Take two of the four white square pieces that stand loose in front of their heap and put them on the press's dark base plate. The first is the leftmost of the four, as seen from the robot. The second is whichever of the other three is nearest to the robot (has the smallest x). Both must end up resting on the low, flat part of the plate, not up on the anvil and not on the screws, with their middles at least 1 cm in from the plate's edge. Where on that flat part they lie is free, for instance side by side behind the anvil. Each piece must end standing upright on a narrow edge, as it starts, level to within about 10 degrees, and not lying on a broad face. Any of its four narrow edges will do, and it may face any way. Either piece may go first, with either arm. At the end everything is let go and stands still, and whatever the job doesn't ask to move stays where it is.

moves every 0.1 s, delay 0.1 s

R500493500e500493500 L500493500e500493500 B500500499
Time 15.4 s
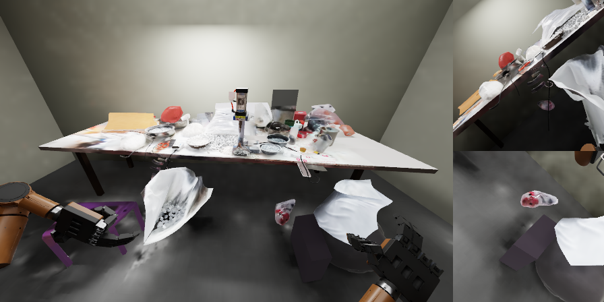C527 R639639339502560580400501501150e641632247 L372640365500536593600499501151e331624290 E500526

R500486500e500486500 L500486500e500486500
R500482500e500482500 L500482500e500482500
R500483500e500482500 L500482500e500482500
R500483500e500482500 L500482500e500482500
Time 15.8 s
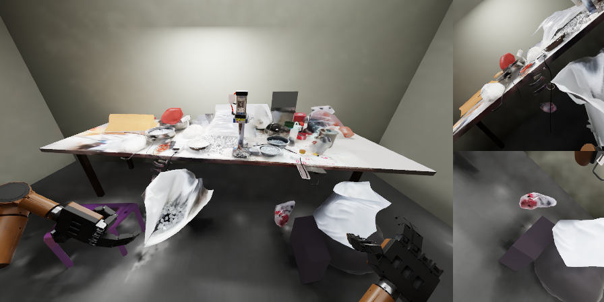C527 R639639339502560580400501501150e641633247 L372640365500536593600499501151e331625290 E500526

R500482500e500483500 L500482500e500483500
R500482500e500483500 L500482500e500483500
R500482500e500482500 L500483500e500482500
R500482500e500482500 L500483500e500482500
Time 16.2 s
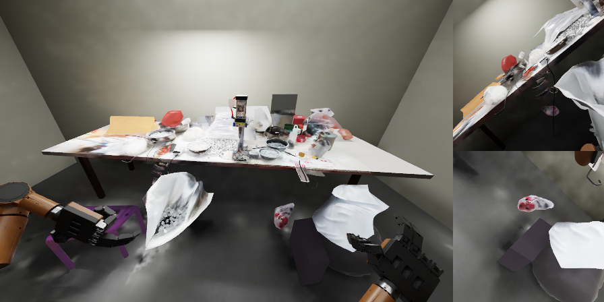C527 R639639339502560580400501501150e641633247 L372640365500536593600499501151e331625290 E500526

R500483500e500482500 L500482500e500482500
R500483500e500482500 L500482500e500482501
R500482500e500482500 L500482500e500482500
R500482500e500483500 L500482500e500482500
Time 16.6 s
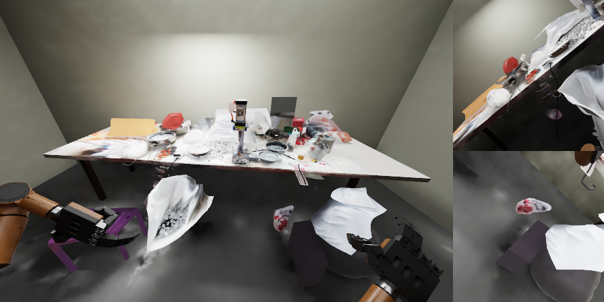C527 R639639339502560580400501501150e641633247 L372640365500536593600499501151e331625290 E500526

R500482500e500483500 L500482500e500482500
R500483500e500483500 L500483501e500482500
R500483500e500482500 L500483500e500482500
R500482500e500482500 L500482500e500482500
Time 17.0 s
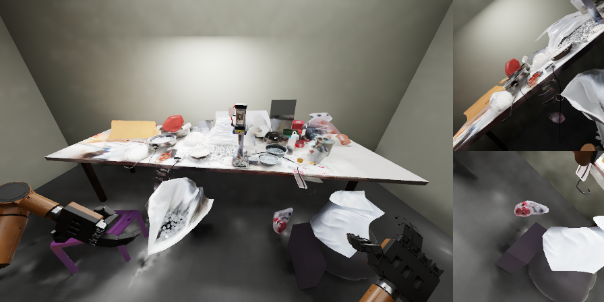C527 R639639339502560580400501501150e641633247 L372640365500536593600499501151e331625290 E500526

R500482500e500482500 L500482500e500482501
R500482500e500483500 L500482500e500483500
R500482500e500483500 L500482500e500482500
R500483500e500482500 L500482500e500482500
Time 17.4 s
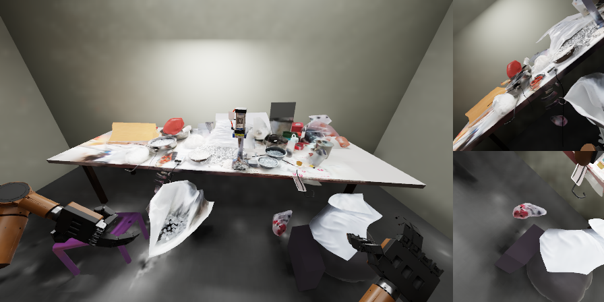C527 R639639339502560580400501501150e641633247 L372640365500536593600499501151e331625290 E500526

R500483500e500482500 L500482500e500482500
R500482500e500482500 L500483500e500482500
R500482500e500482500 L500483500e500482500
R500487500e500488500 L500487500e500487501
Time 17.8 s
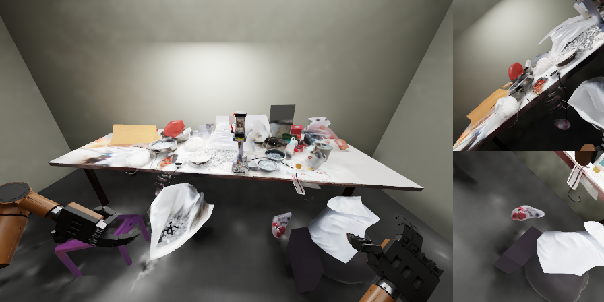C527 R639639339502560580400501501150e641633247 L372640365500536593600499501151e331625290 E500526

R500494500e500495500 L500494500e500495501
Re500498500 Le501498500
Re499498500 Le501498500
Re499498500 Le500498500
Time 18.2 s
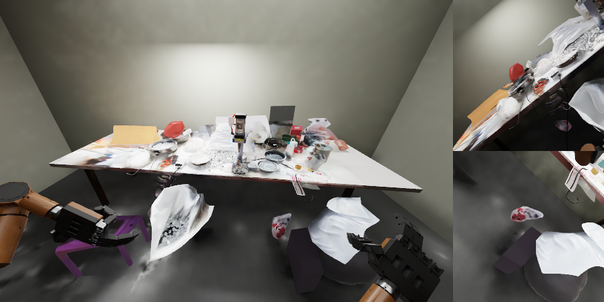C527 R639639339502560580400501501150e641633247 L372640365500536593600499501151e331625291 E500526

Re500498500 Le500498500
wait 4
B505501495
B509502490
B514503486
B518504485
B520504482
B520504481
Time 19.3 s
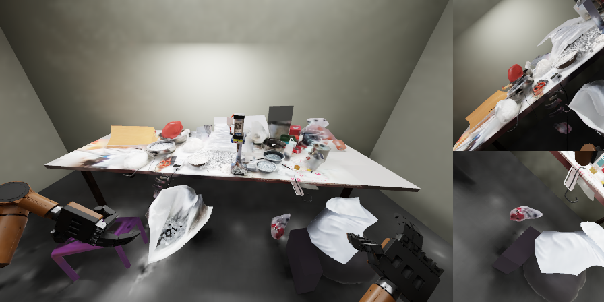C527 R639639340502560580400501501150e641633247 L372640365500536593600499501151e330625290 E500526

B520504480
B520505480
B520505479
B520505479
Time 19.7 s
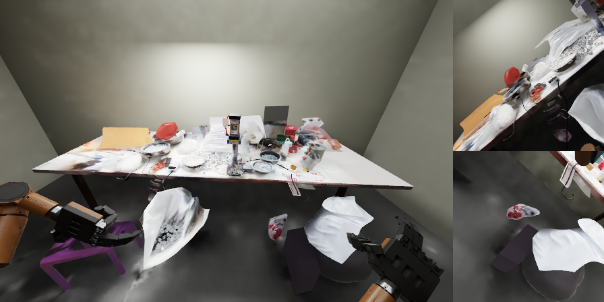C527 R639639340502560580400501501150e641633247 L372640365500536593600499501151e330625290 E500526

B521505479
B521505479
B521505479
B520505479
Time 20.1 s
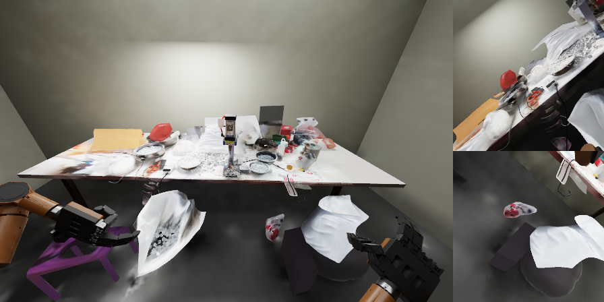C527 R639639340502560580400501501150e641633247 L372640365500536593600499501151e330625290 E500526

B520505480
B520505480
B520505480
B520505479
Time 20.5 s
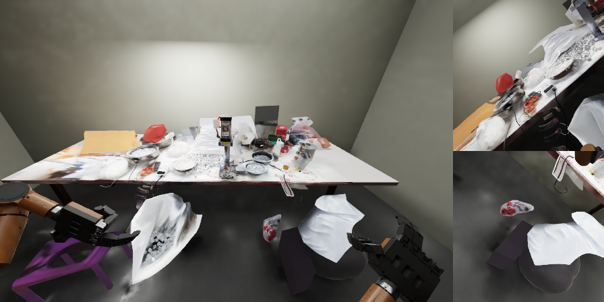C527 R639639340502560580400501501150e641633247 L372640365500536593600499501151e330625290 E500526

B520505479
B520505479
B520505479
B520505479
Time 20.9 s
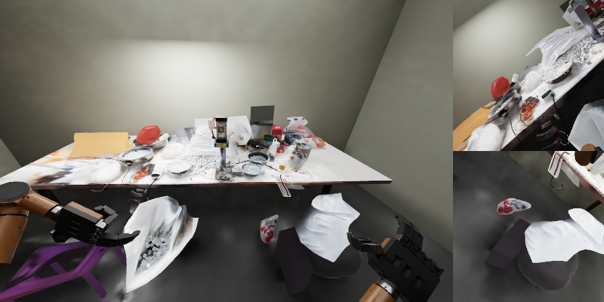C527 R639639340502560580400501501150e641633247 L372640365500536593600499501151e330625290 E500526

B521505479
B521504479
B521505480
B520505480
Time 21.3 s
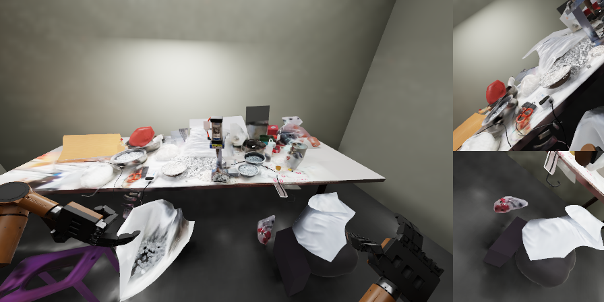C527 R639639340502560580400501501150e641633247 L372640365500536593600499501151e330625290 E500526

B520505479
B520505479
B520505479
B520505479
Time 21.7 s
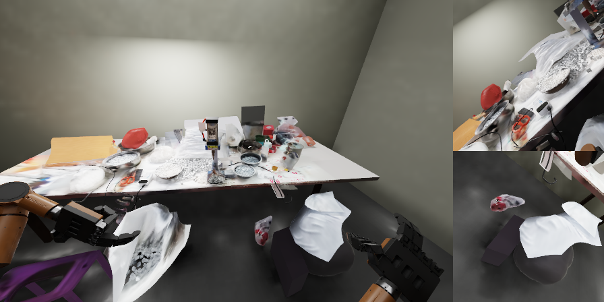C527 R639639340502560580400501501150e641633247 L372640365500536593600499501151e330625290 E500526

B520504479
B520504480
B520504480
B520504480
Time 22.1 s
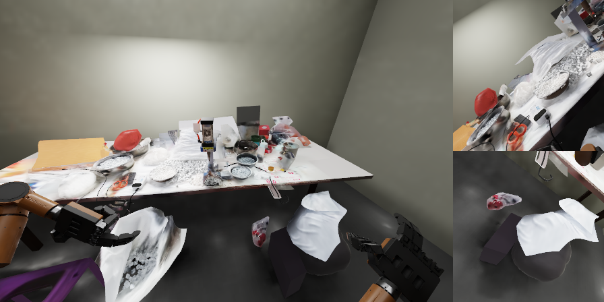C527 R639639340502560580400501501150e641633247 L372640365500536593600499501151e330625290 E500526

B520504479
B521504479
B521503479
B521503479
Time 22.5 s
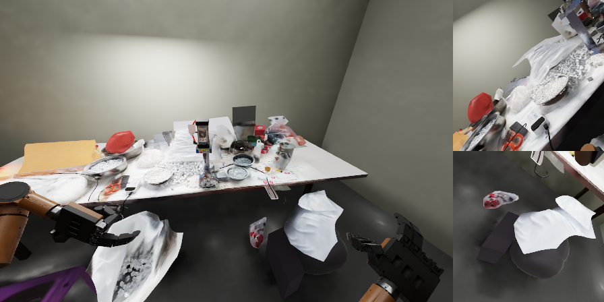C527 R639639340502560580400501501150e641633247 L372640365500536593600499501151e330625290 E500526

B521503479
B521503479
B521503479
B521503479
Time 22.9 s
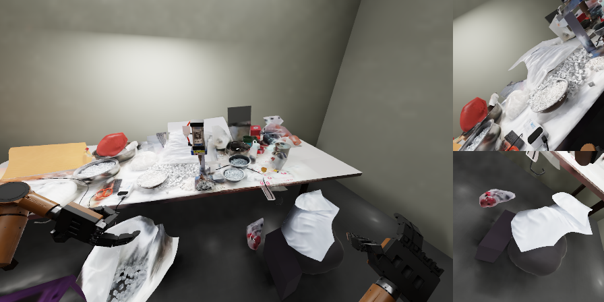C527 R639639340502560580400501501150e641633247 L372640365500536593600499501151e330625290 E500526

B520503480
B520503480
B520503479
B521503479
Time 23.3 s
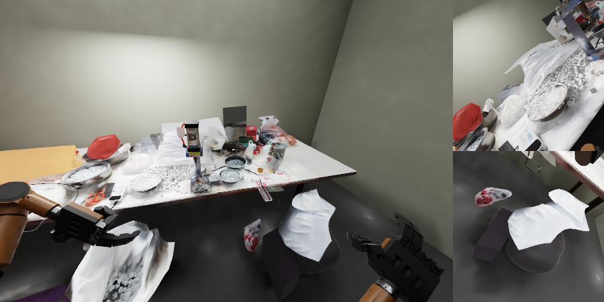C527 R639639340502560580400501501150e641633247 L372640365500536593600499501151e330625290 E500526

B521503479
B521503479
B521503479
B521503480
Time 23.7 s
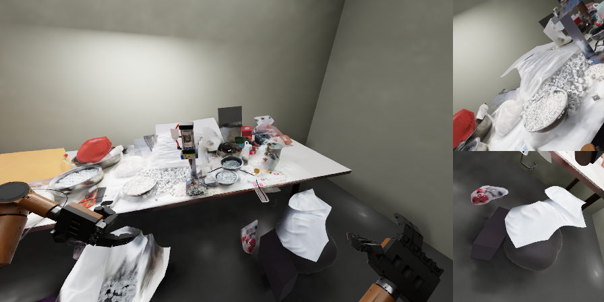C527 R639639340502560580400501501150e641633247 L372640365500536593600499501151e330625290 E500526

B521503480
B521503480
B521503479
B521503479
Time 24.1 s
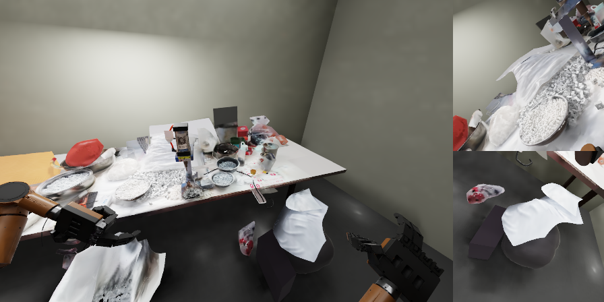C527 R639639340502560580400501501150e641633247 L372640365500536593600499501151e330625290 E500526

B520503479
B520503479
B520503479
B521503479
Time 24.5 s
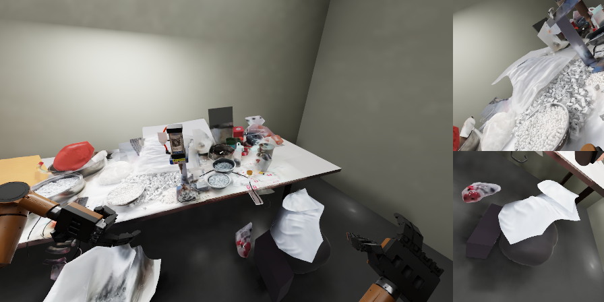C527 R639639340502560580400501501150e641633247 L372640365500536593600499501151e330625290 E500526

B521503480
B521503480
B521503480
B521503479
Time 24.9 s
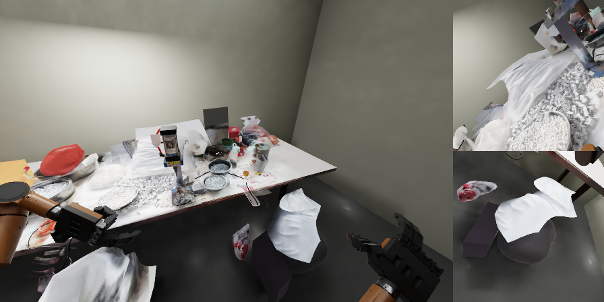C527 R639639340502560580400501501150e641633247 L372640365500536593600499501151e330625290 E500526

B521503479
B516502484
B511501489
B506501492
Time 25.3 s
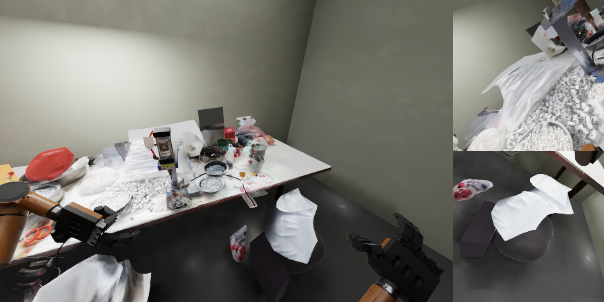C527 R639639340502560580400501501150e641633247 L372640365500536593600499501151e330625290 E500526

hold
hold
hold
hold
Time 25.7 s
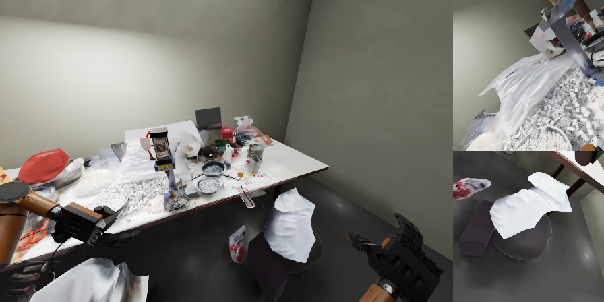C527 R639639340502560580400501501150e641633247 L372640365500536593600499501151e331625290 E500526

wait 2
L502500504497497497500
L505501507495493493500
L508501511493489489482e499500495
L510502513490487487482e497499494
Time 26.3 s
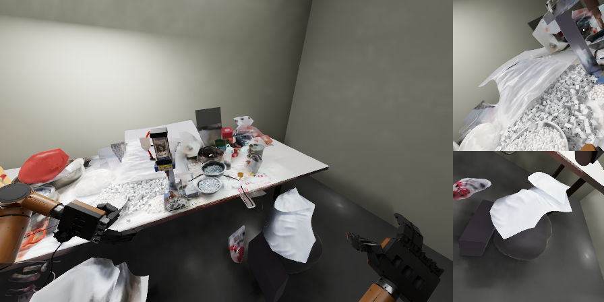C527 R639639340502560580400501501150e641633247 L373640368495542591599492509142e333626291 E500526

L510504513488486486486
L512503517488483483486
L513502518488483483486
L513502518487483483486e519510498
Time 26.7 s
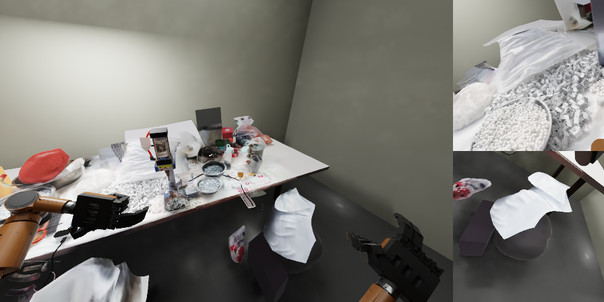C527 R639639340502560580400501501150e641633247 L378642375486560579589474536112e337629289 E500526

L514502518488483483487e520510496
L513503517488483483487
L513503518487482482486
L513503517487482483486
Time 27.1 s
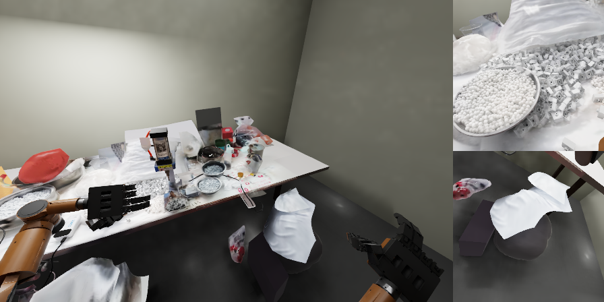C527 R639639340502560580400501501150e641633247 L384643383485579560567463565084e348633288 E500526

L513502518487483483486
L513502518488483483487
L512502516489484484489
L512502515489485485488e525505493
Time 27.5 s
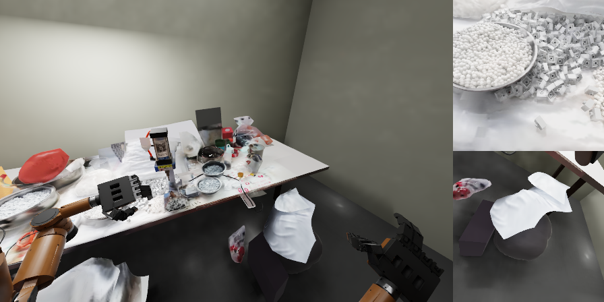C527 R639639339502560580400501501150e641633247 L389645390494592539536465586058e361637287 E500526

L510502513490486487491e521503494
L509502511492488489491
L508501510493490490489
L507501509493492491489
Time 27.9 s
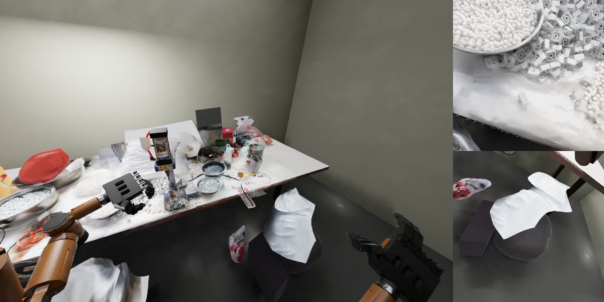C527 R639639339502560580400501501150e641633247 L393646396506597525511474596036e371639285 E500526

L506501508495493493500
L505500506496494494500
L503500503498497497500
hold
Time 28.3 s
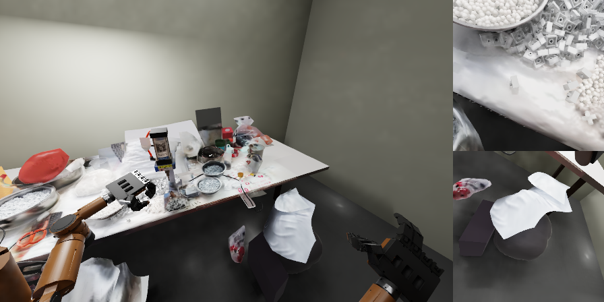C527 R639639339502560580400501501150e641633247 L395647399514597519499481598031e378639285 E500526

hold
hold
L499503500500503502500
L498507500501507504500
L496512501503510507500
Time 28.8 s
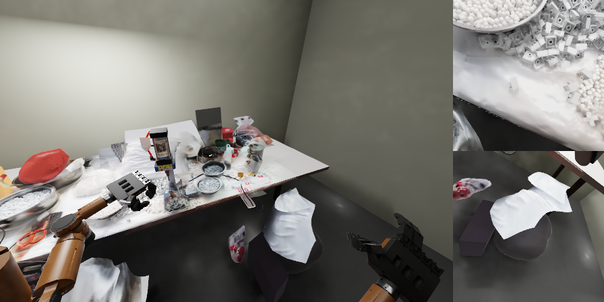C527 R639639339502560580400501501150e641633247 L395648399512597519503481598031e376638286 E500526

L495515502503513509500
L496515502503514509500
L495515502503513509500
L496513501502511508500
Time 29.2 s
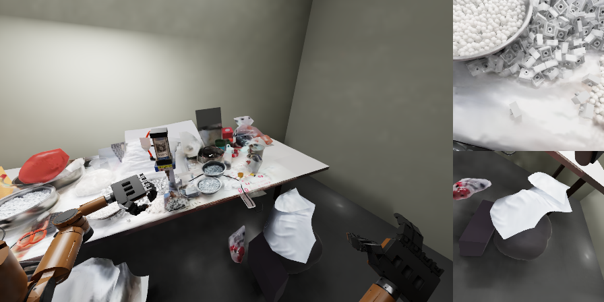C527 R639639340502560580400501501150e641633247 L394655400503597523525477594031e366636293 E500526

L496512502502510507500
L497510501502509506500
L497507501502507505500
L498506501501506504500
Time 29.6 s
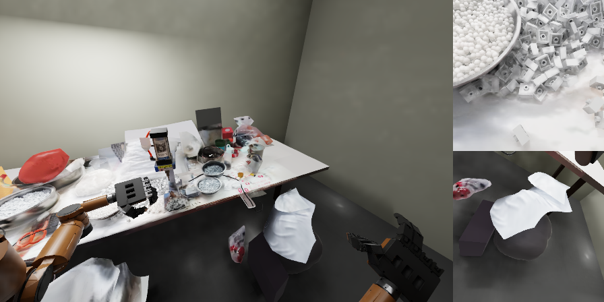C527 R639639340502560580400501501150e641633247 L392660400497596526541478588031e359632299 E500526

L498505501501505503500
L499502500
hold
hold
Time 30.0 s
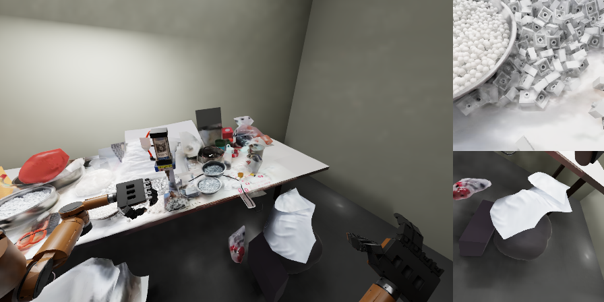C527 R639639340502560580400501501150e641633247 L391661400495596528547478586031e357630302 E500526

hold
L500507500
L499514499
L500513498
L500512499
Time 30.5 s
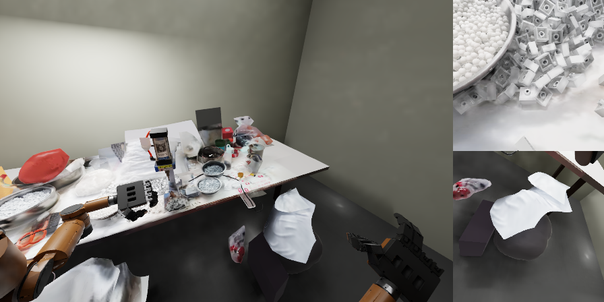C527 R639639340502560580400501501150e641633247 L391665400495596528547478586031e357631302 E500526

L500509500
L500506500
L500505500
L501505500
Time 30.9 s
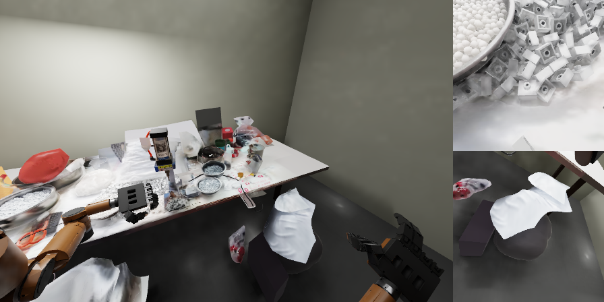C527 R639639340502560580400501501150e641633247 L391669400495596528547478586031e358630303 E500526

L501503501500500500493
L502500503500500500493
L502499503
L501500502
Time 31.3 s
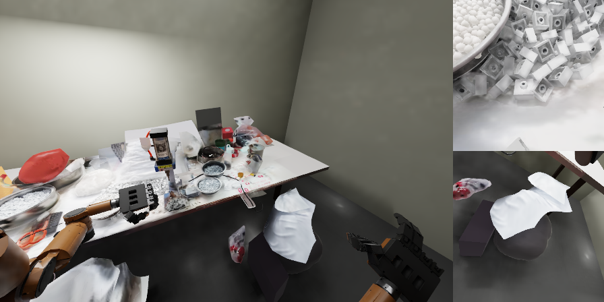C527 R639639340502560580400501501150e641633247 L392670400495596528547478586023e358630303 E500526

L500500501500500500493
L500499500500500500493
hold
hold
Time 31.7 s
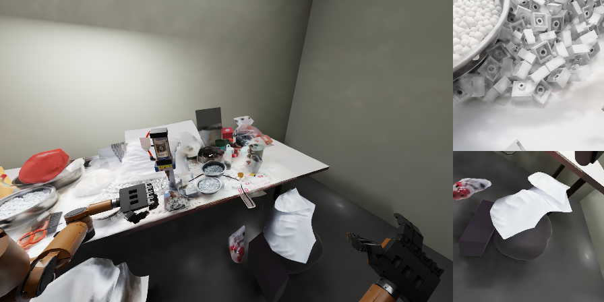C527 R639639340502560580400501501150e641633247 L392670401495596528547478586015e358630304 E500526

hold
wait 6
L500492500
L500485500
L501480505500498499500
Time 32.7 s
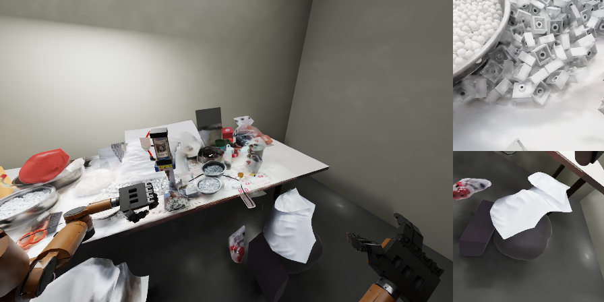C527 R639639340502560580400501501150e641633247 L392668401495596527547478586016e358630304 E500526

L503477510499496498500
L507487522499491497500
L511498533499487495500
L512501532499487494500
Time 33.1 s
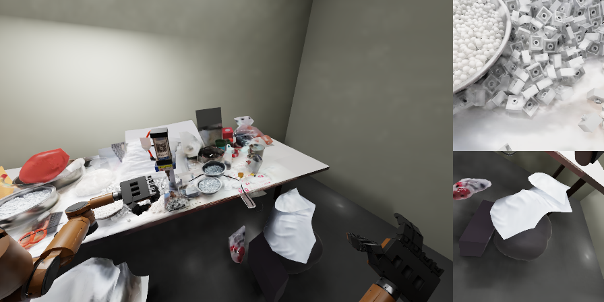C527 R639639340502560580400501501150e641633247 L394662408496597525536478591016e362630304 E500526

L511501528499488495500
L510501523499490496500
L508501519499492497500
L506500515499494497500
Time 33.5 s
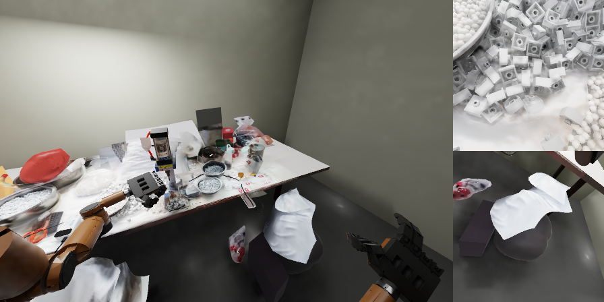C527 R639639340502560580400501501150e641633247 L398663420498597523518477596016e372630307 E500526

L506500513500495497500
L503500507500497499500
L501499501
hold
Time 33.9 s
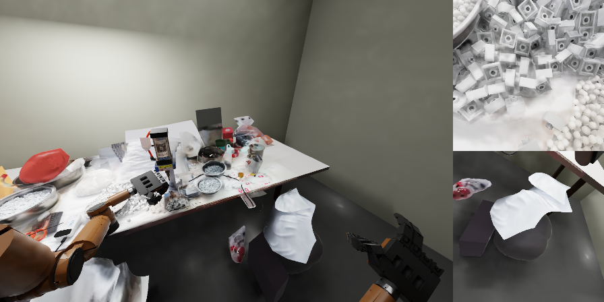C527 R639639340502560580400501501150e641633247 L400663424499597523512478597016e376629309 E500526

hold
hold
L507500503
L513501506500499499500
L513501505501498499500
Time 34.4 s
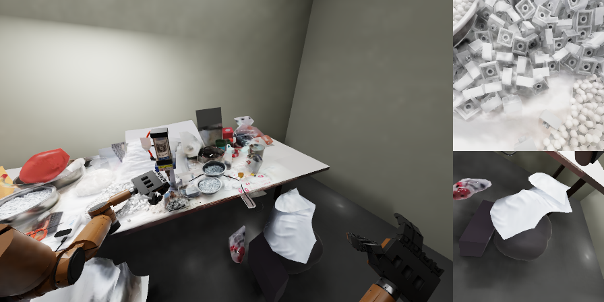C527 R639639339502560580400501501150e641633247 L402663425499597523511478597016e377629309 E500526

L511501504
L509500503
L506500502
L505501502
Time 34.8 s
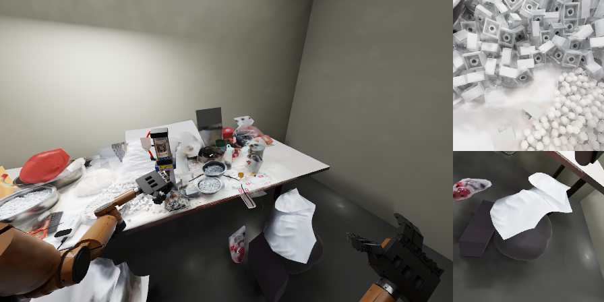C527 R639639339502560580400501501150e641633247 L406664427499597524510477597016e381628310 E500526

L504501502
L502500501
hold
hold
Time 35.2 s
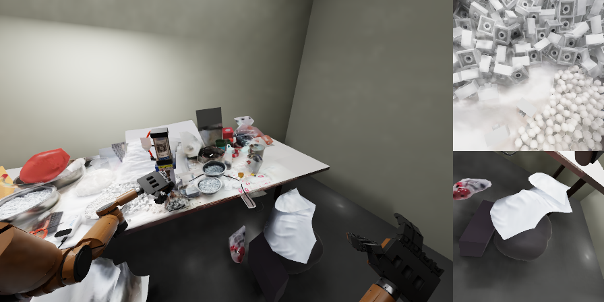C527 R639639339502560580400501501150e641633247 L407664427499597524510477597016e381628310 E500526

hold
L501501500500500499509
L501501500500500499509
L500500498500500500509
L499500496500500500507
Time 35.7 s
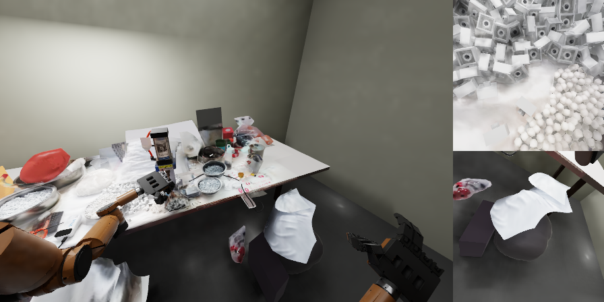C527 R639639339502560580400501501150e641633247 L407665427500597524510477597027e381628310 E500526

L499500498
hold
L498499500
L496498500
L494498500500500500512
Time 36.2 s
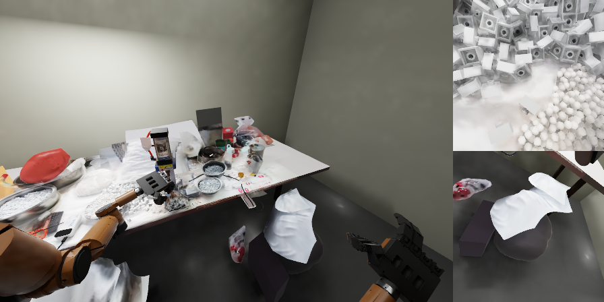C527 R639639339502560580400501501150e641633247 L407664426500597523510477597032e381628309 E500526

L492498500500500500512
L490497500
L489496499
L488494496
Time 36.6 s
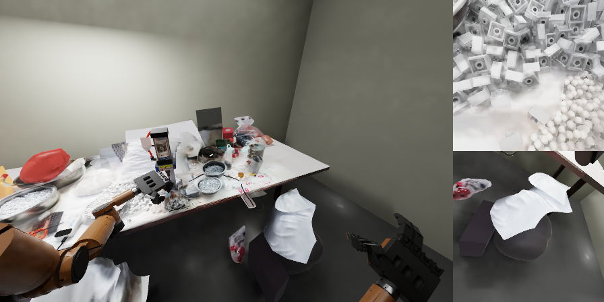C527 R639639339502560580400501501150e641633247 L403663426500597523510477597044e379629309 E500526

L488491494
L487490493
L485489492
L480490485501500500489
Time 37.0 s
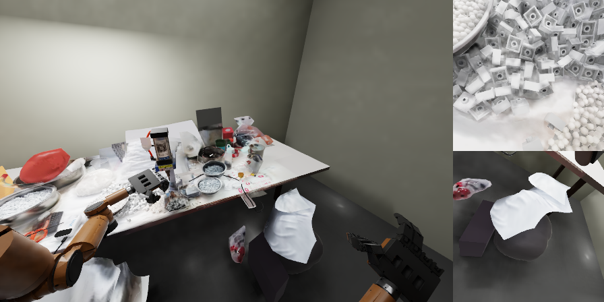C527 R639639339502560580400501501150e641633247 L398659424500597523510477597043e375630307 E500526

L475490478501500500489
L472497469502503502500
L470503463503506503500
L472507463503507503500
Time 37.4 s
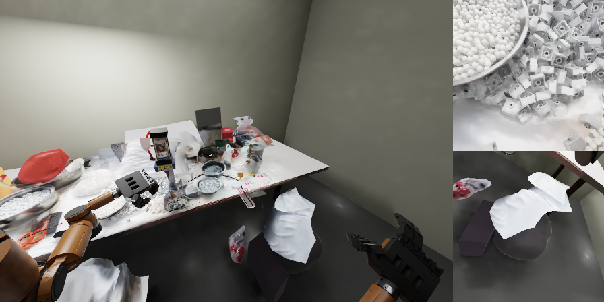C527 R639639339502560580400501501150e641633247 L387656412500597526514474596032e367634299 E500526

L475508465503508503500
L477507469503507502500
L479506472503506502500
L483505477502505502500
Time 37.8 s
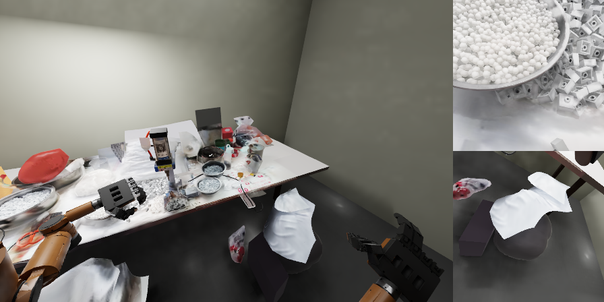C527 R639639339502560580400501501150e641633247 L377659398500595531526470592032e357635292 E500526

L486504480501504501500
L489503485501503501500
L491503488501503501500
L493502491
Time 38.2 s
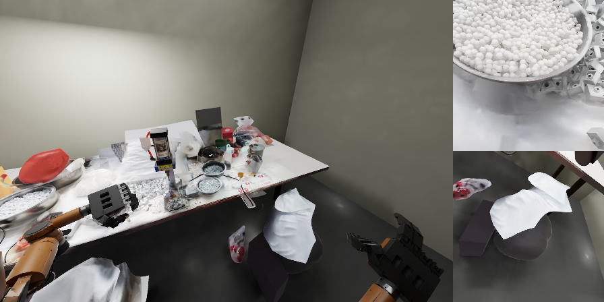C527 R639639339502560580400501501150e641633247 L371661390500594533532469589032e352635289 E500526

L494501493501501500500
L497500496
hold
hold
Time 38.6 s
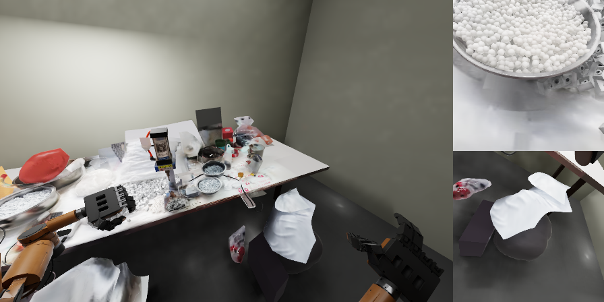C527 R639639339502560580400501501150e641633247 L369661387500594534533468589032e350635288 E500526

hold
L499506500
L500514500500501501500
L501514500
L500511501
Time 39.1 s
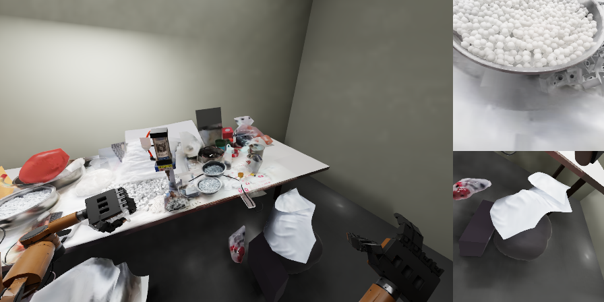C527 R639639339502560580400501501150e641633247 L369665387499594534534468588032e350634288 E500526

L500509500
L500506500
L500505500
L500505500
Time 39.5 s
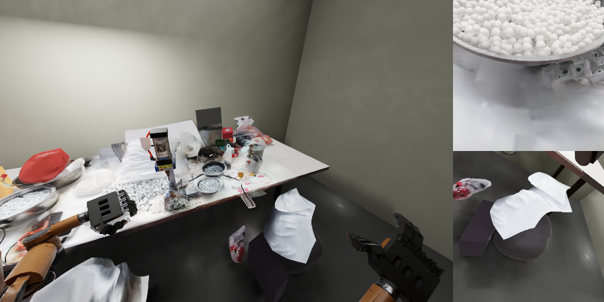C527 R639639339502560580400501501150e641633247 L369669387499594534534468588032e351634289 E500526

L501503502500500500490
L501500503500500500490
L501499503
L501500502
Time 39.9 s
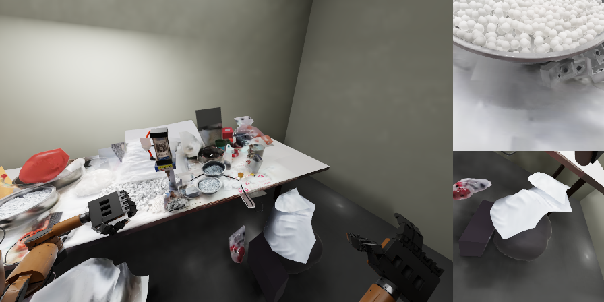C527 R639639339502560580400501501150e641633247 L369670388499594534534468588021e351634290 E500526

L500500501501500500494
L500499500500500500494
hold
hold
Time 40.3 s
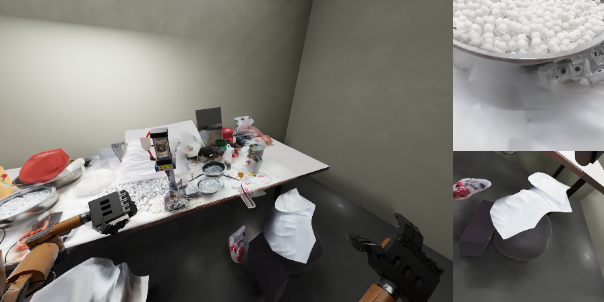C527 R639639339502560580400501501150e641633247 L370670388499594534534468588015e351634290 E500526

hold
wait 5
L500493500
L500486500
L500478501501499500500
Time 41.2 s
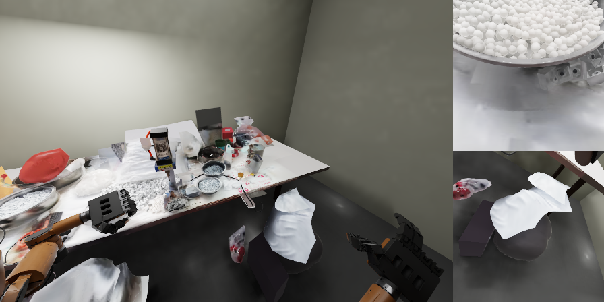C527 R639639339502560580400501501150e641633247 L370668388500594534534468588015e351634290 E500526

L501472502
L508480515500493499500
L515489528500487498500
L522496535501483497500
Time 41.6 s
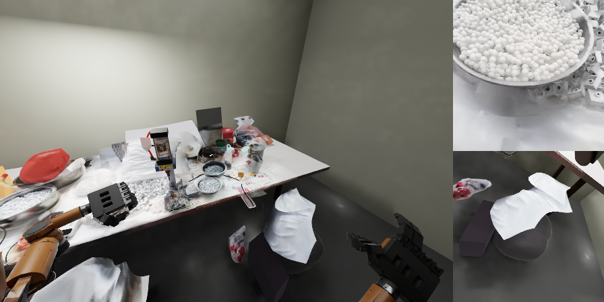C527 R639639339502560580400501501150e641633247 L372659393498594534527468591015e356635289 E500526

L525500539501480497500
L526501537500481497500
L525501536500483497500
L523501531500486497500e540494508
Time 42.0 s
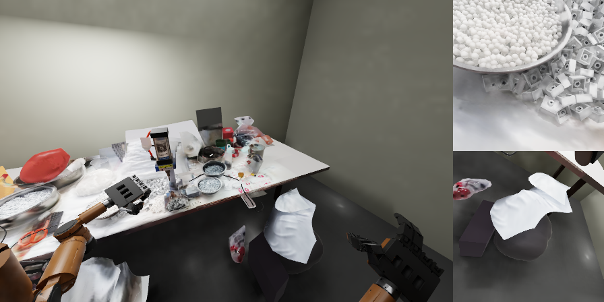C527 R639639339502560580400501501150e641633247 L381659410491594533498467594015e376638289 E500526

L522502528500488498500
L522504522500493499500
L522504517
L519504514
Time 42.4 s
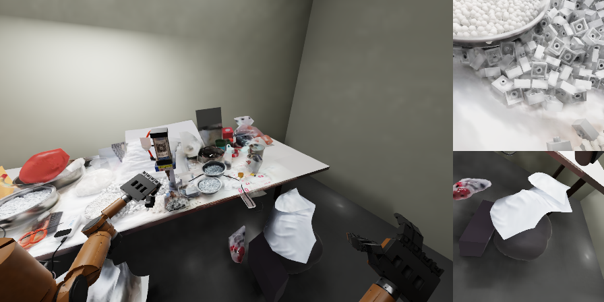C527 R639639339502560580400501501150e641633247 L391661421488594531484467593015e391635293 E500526

L517504511
L513504509
L511503507e500498503
L506501504e498500499
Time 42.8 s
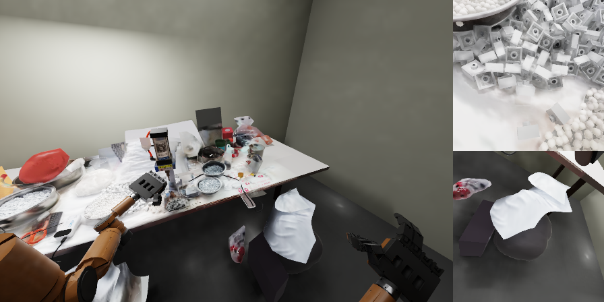C527 R639639339502560580400501501150e641633247 L397663426488594531483467593015e394632297 E500526

L502500501
hold
hold
L506501502500499499500
L513503505
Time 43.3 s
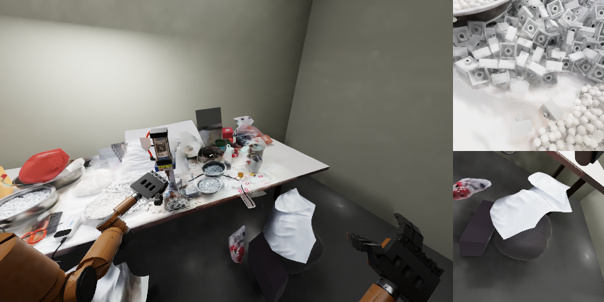C527 R639639339502560580400501501150e641633247 L398663426488594531483467593015e394632297 E500526

L514502505
L511500504
L508500503
L506500503e496501499
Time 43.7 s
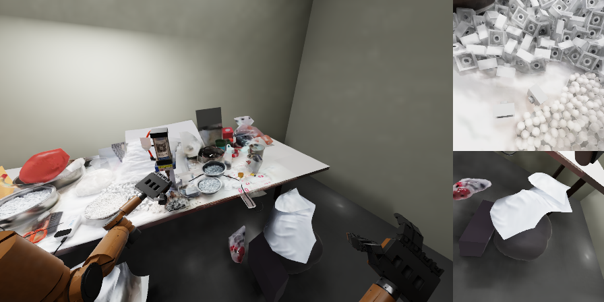C527 R639639339502560580400501501150e641633247 L403664428489594531483467593015e397631298 E500526

L505500502e495502498
L505501501
L503501501
hold
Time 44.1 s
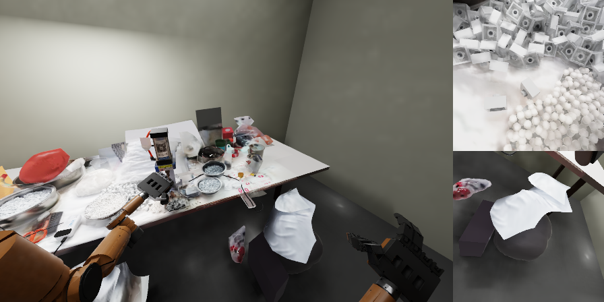C527 R639639339502560580400501501150e641633247 L405665429489594531483467593015e397631298 E500526

hold
hold
L500500500500500500508
L500500500500500500508
L500500498500500500514
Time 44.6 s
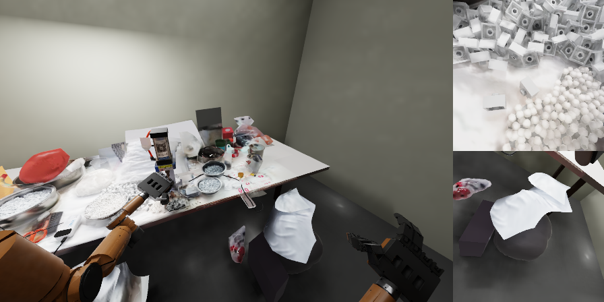C527 R639639339502560580400501501150e641633247 L405665429489594531483467593022e397631298 E500526

L501500496500500500512
L501500498
Le493503497
L498498499e490504496
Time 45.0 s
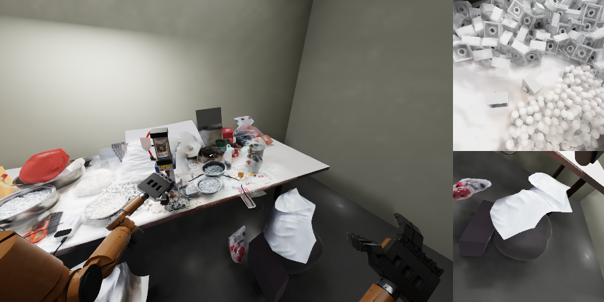C527 R639639339502560580400501501150e641633247 L406665428489594531482467593035e397631298 E500526

L496498498
L494497498
L494496497
L492496496
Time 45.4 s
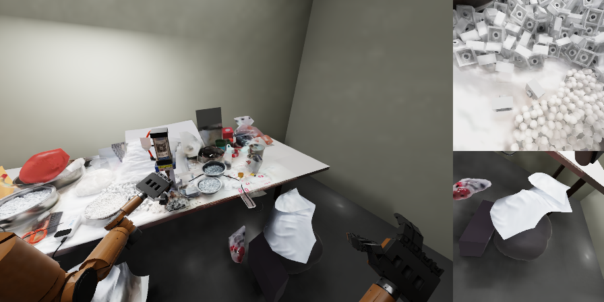C527 R639639339502560580400501501150e641633247 L404664428489594531482467593035e393633296 E500526

L491495495
L489494494e485506492
L488493494e483506491
L487492492
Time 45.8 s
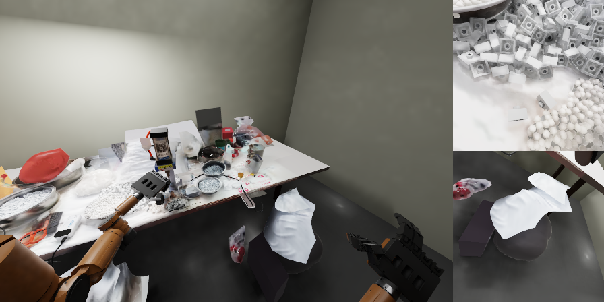C527 R639639339502560580400501501150e641633247 L400661425489594531482467593035e389634293 E500526

L486492492
L493489486498502496500
L501485479496504490500
L502486479497505489500
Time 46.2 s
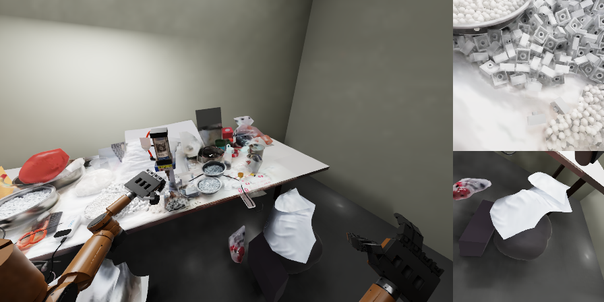C527 R639639339502560580400501501150e641633247 L397656420496596529483471594035e382637289 E500526

L502486480497505490500
L502488482497503491500
L501490485498503493500
L501492488498503494500
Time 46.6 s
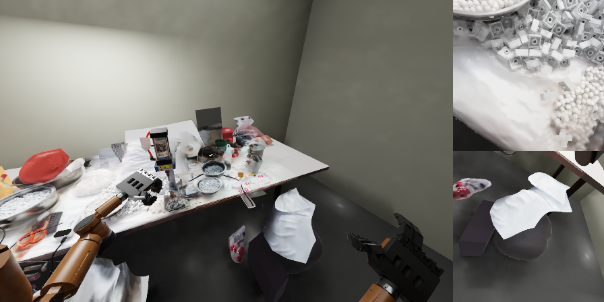C527 R639639339502560580400501501150e641633247 L398650411513596524485478596035e376638284 E500526

L501494491499502495500
L501495493499501496500
L501496495499501497500
L500498497
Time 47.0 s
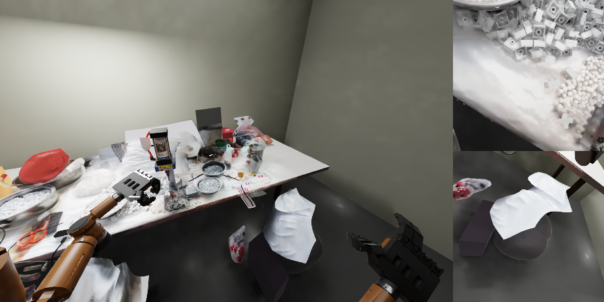C527 R639639339502560580400501501150e641633247 L399648407521595521486481597035e373639282 E500526

hold
hold
hold
hold
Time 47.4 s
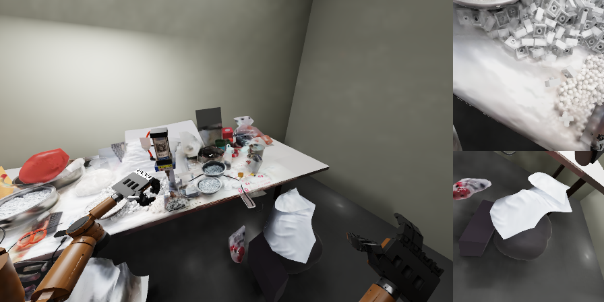C527 R639639339502560580400501501150e641633247 L399648407522595521486482597035e373639282 E500526

hold
hold
hold
hold
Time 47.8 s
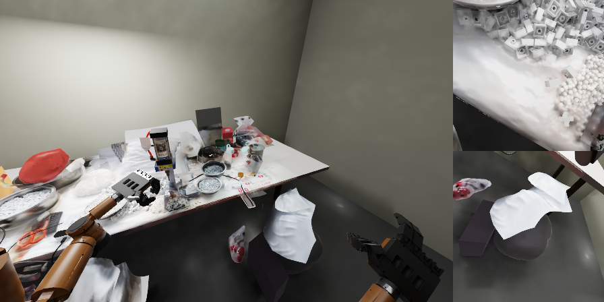C527 R639639339502560580400501501150e641633247 L399648407522595521486482597035e373639282 E500526

hold
hold
hold
hold
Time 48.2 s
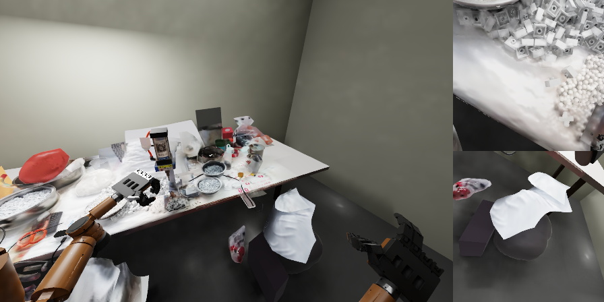C527 R639639339502560580400501501150e641633247 L399648407522595521486482597035e373639282 E500526

done
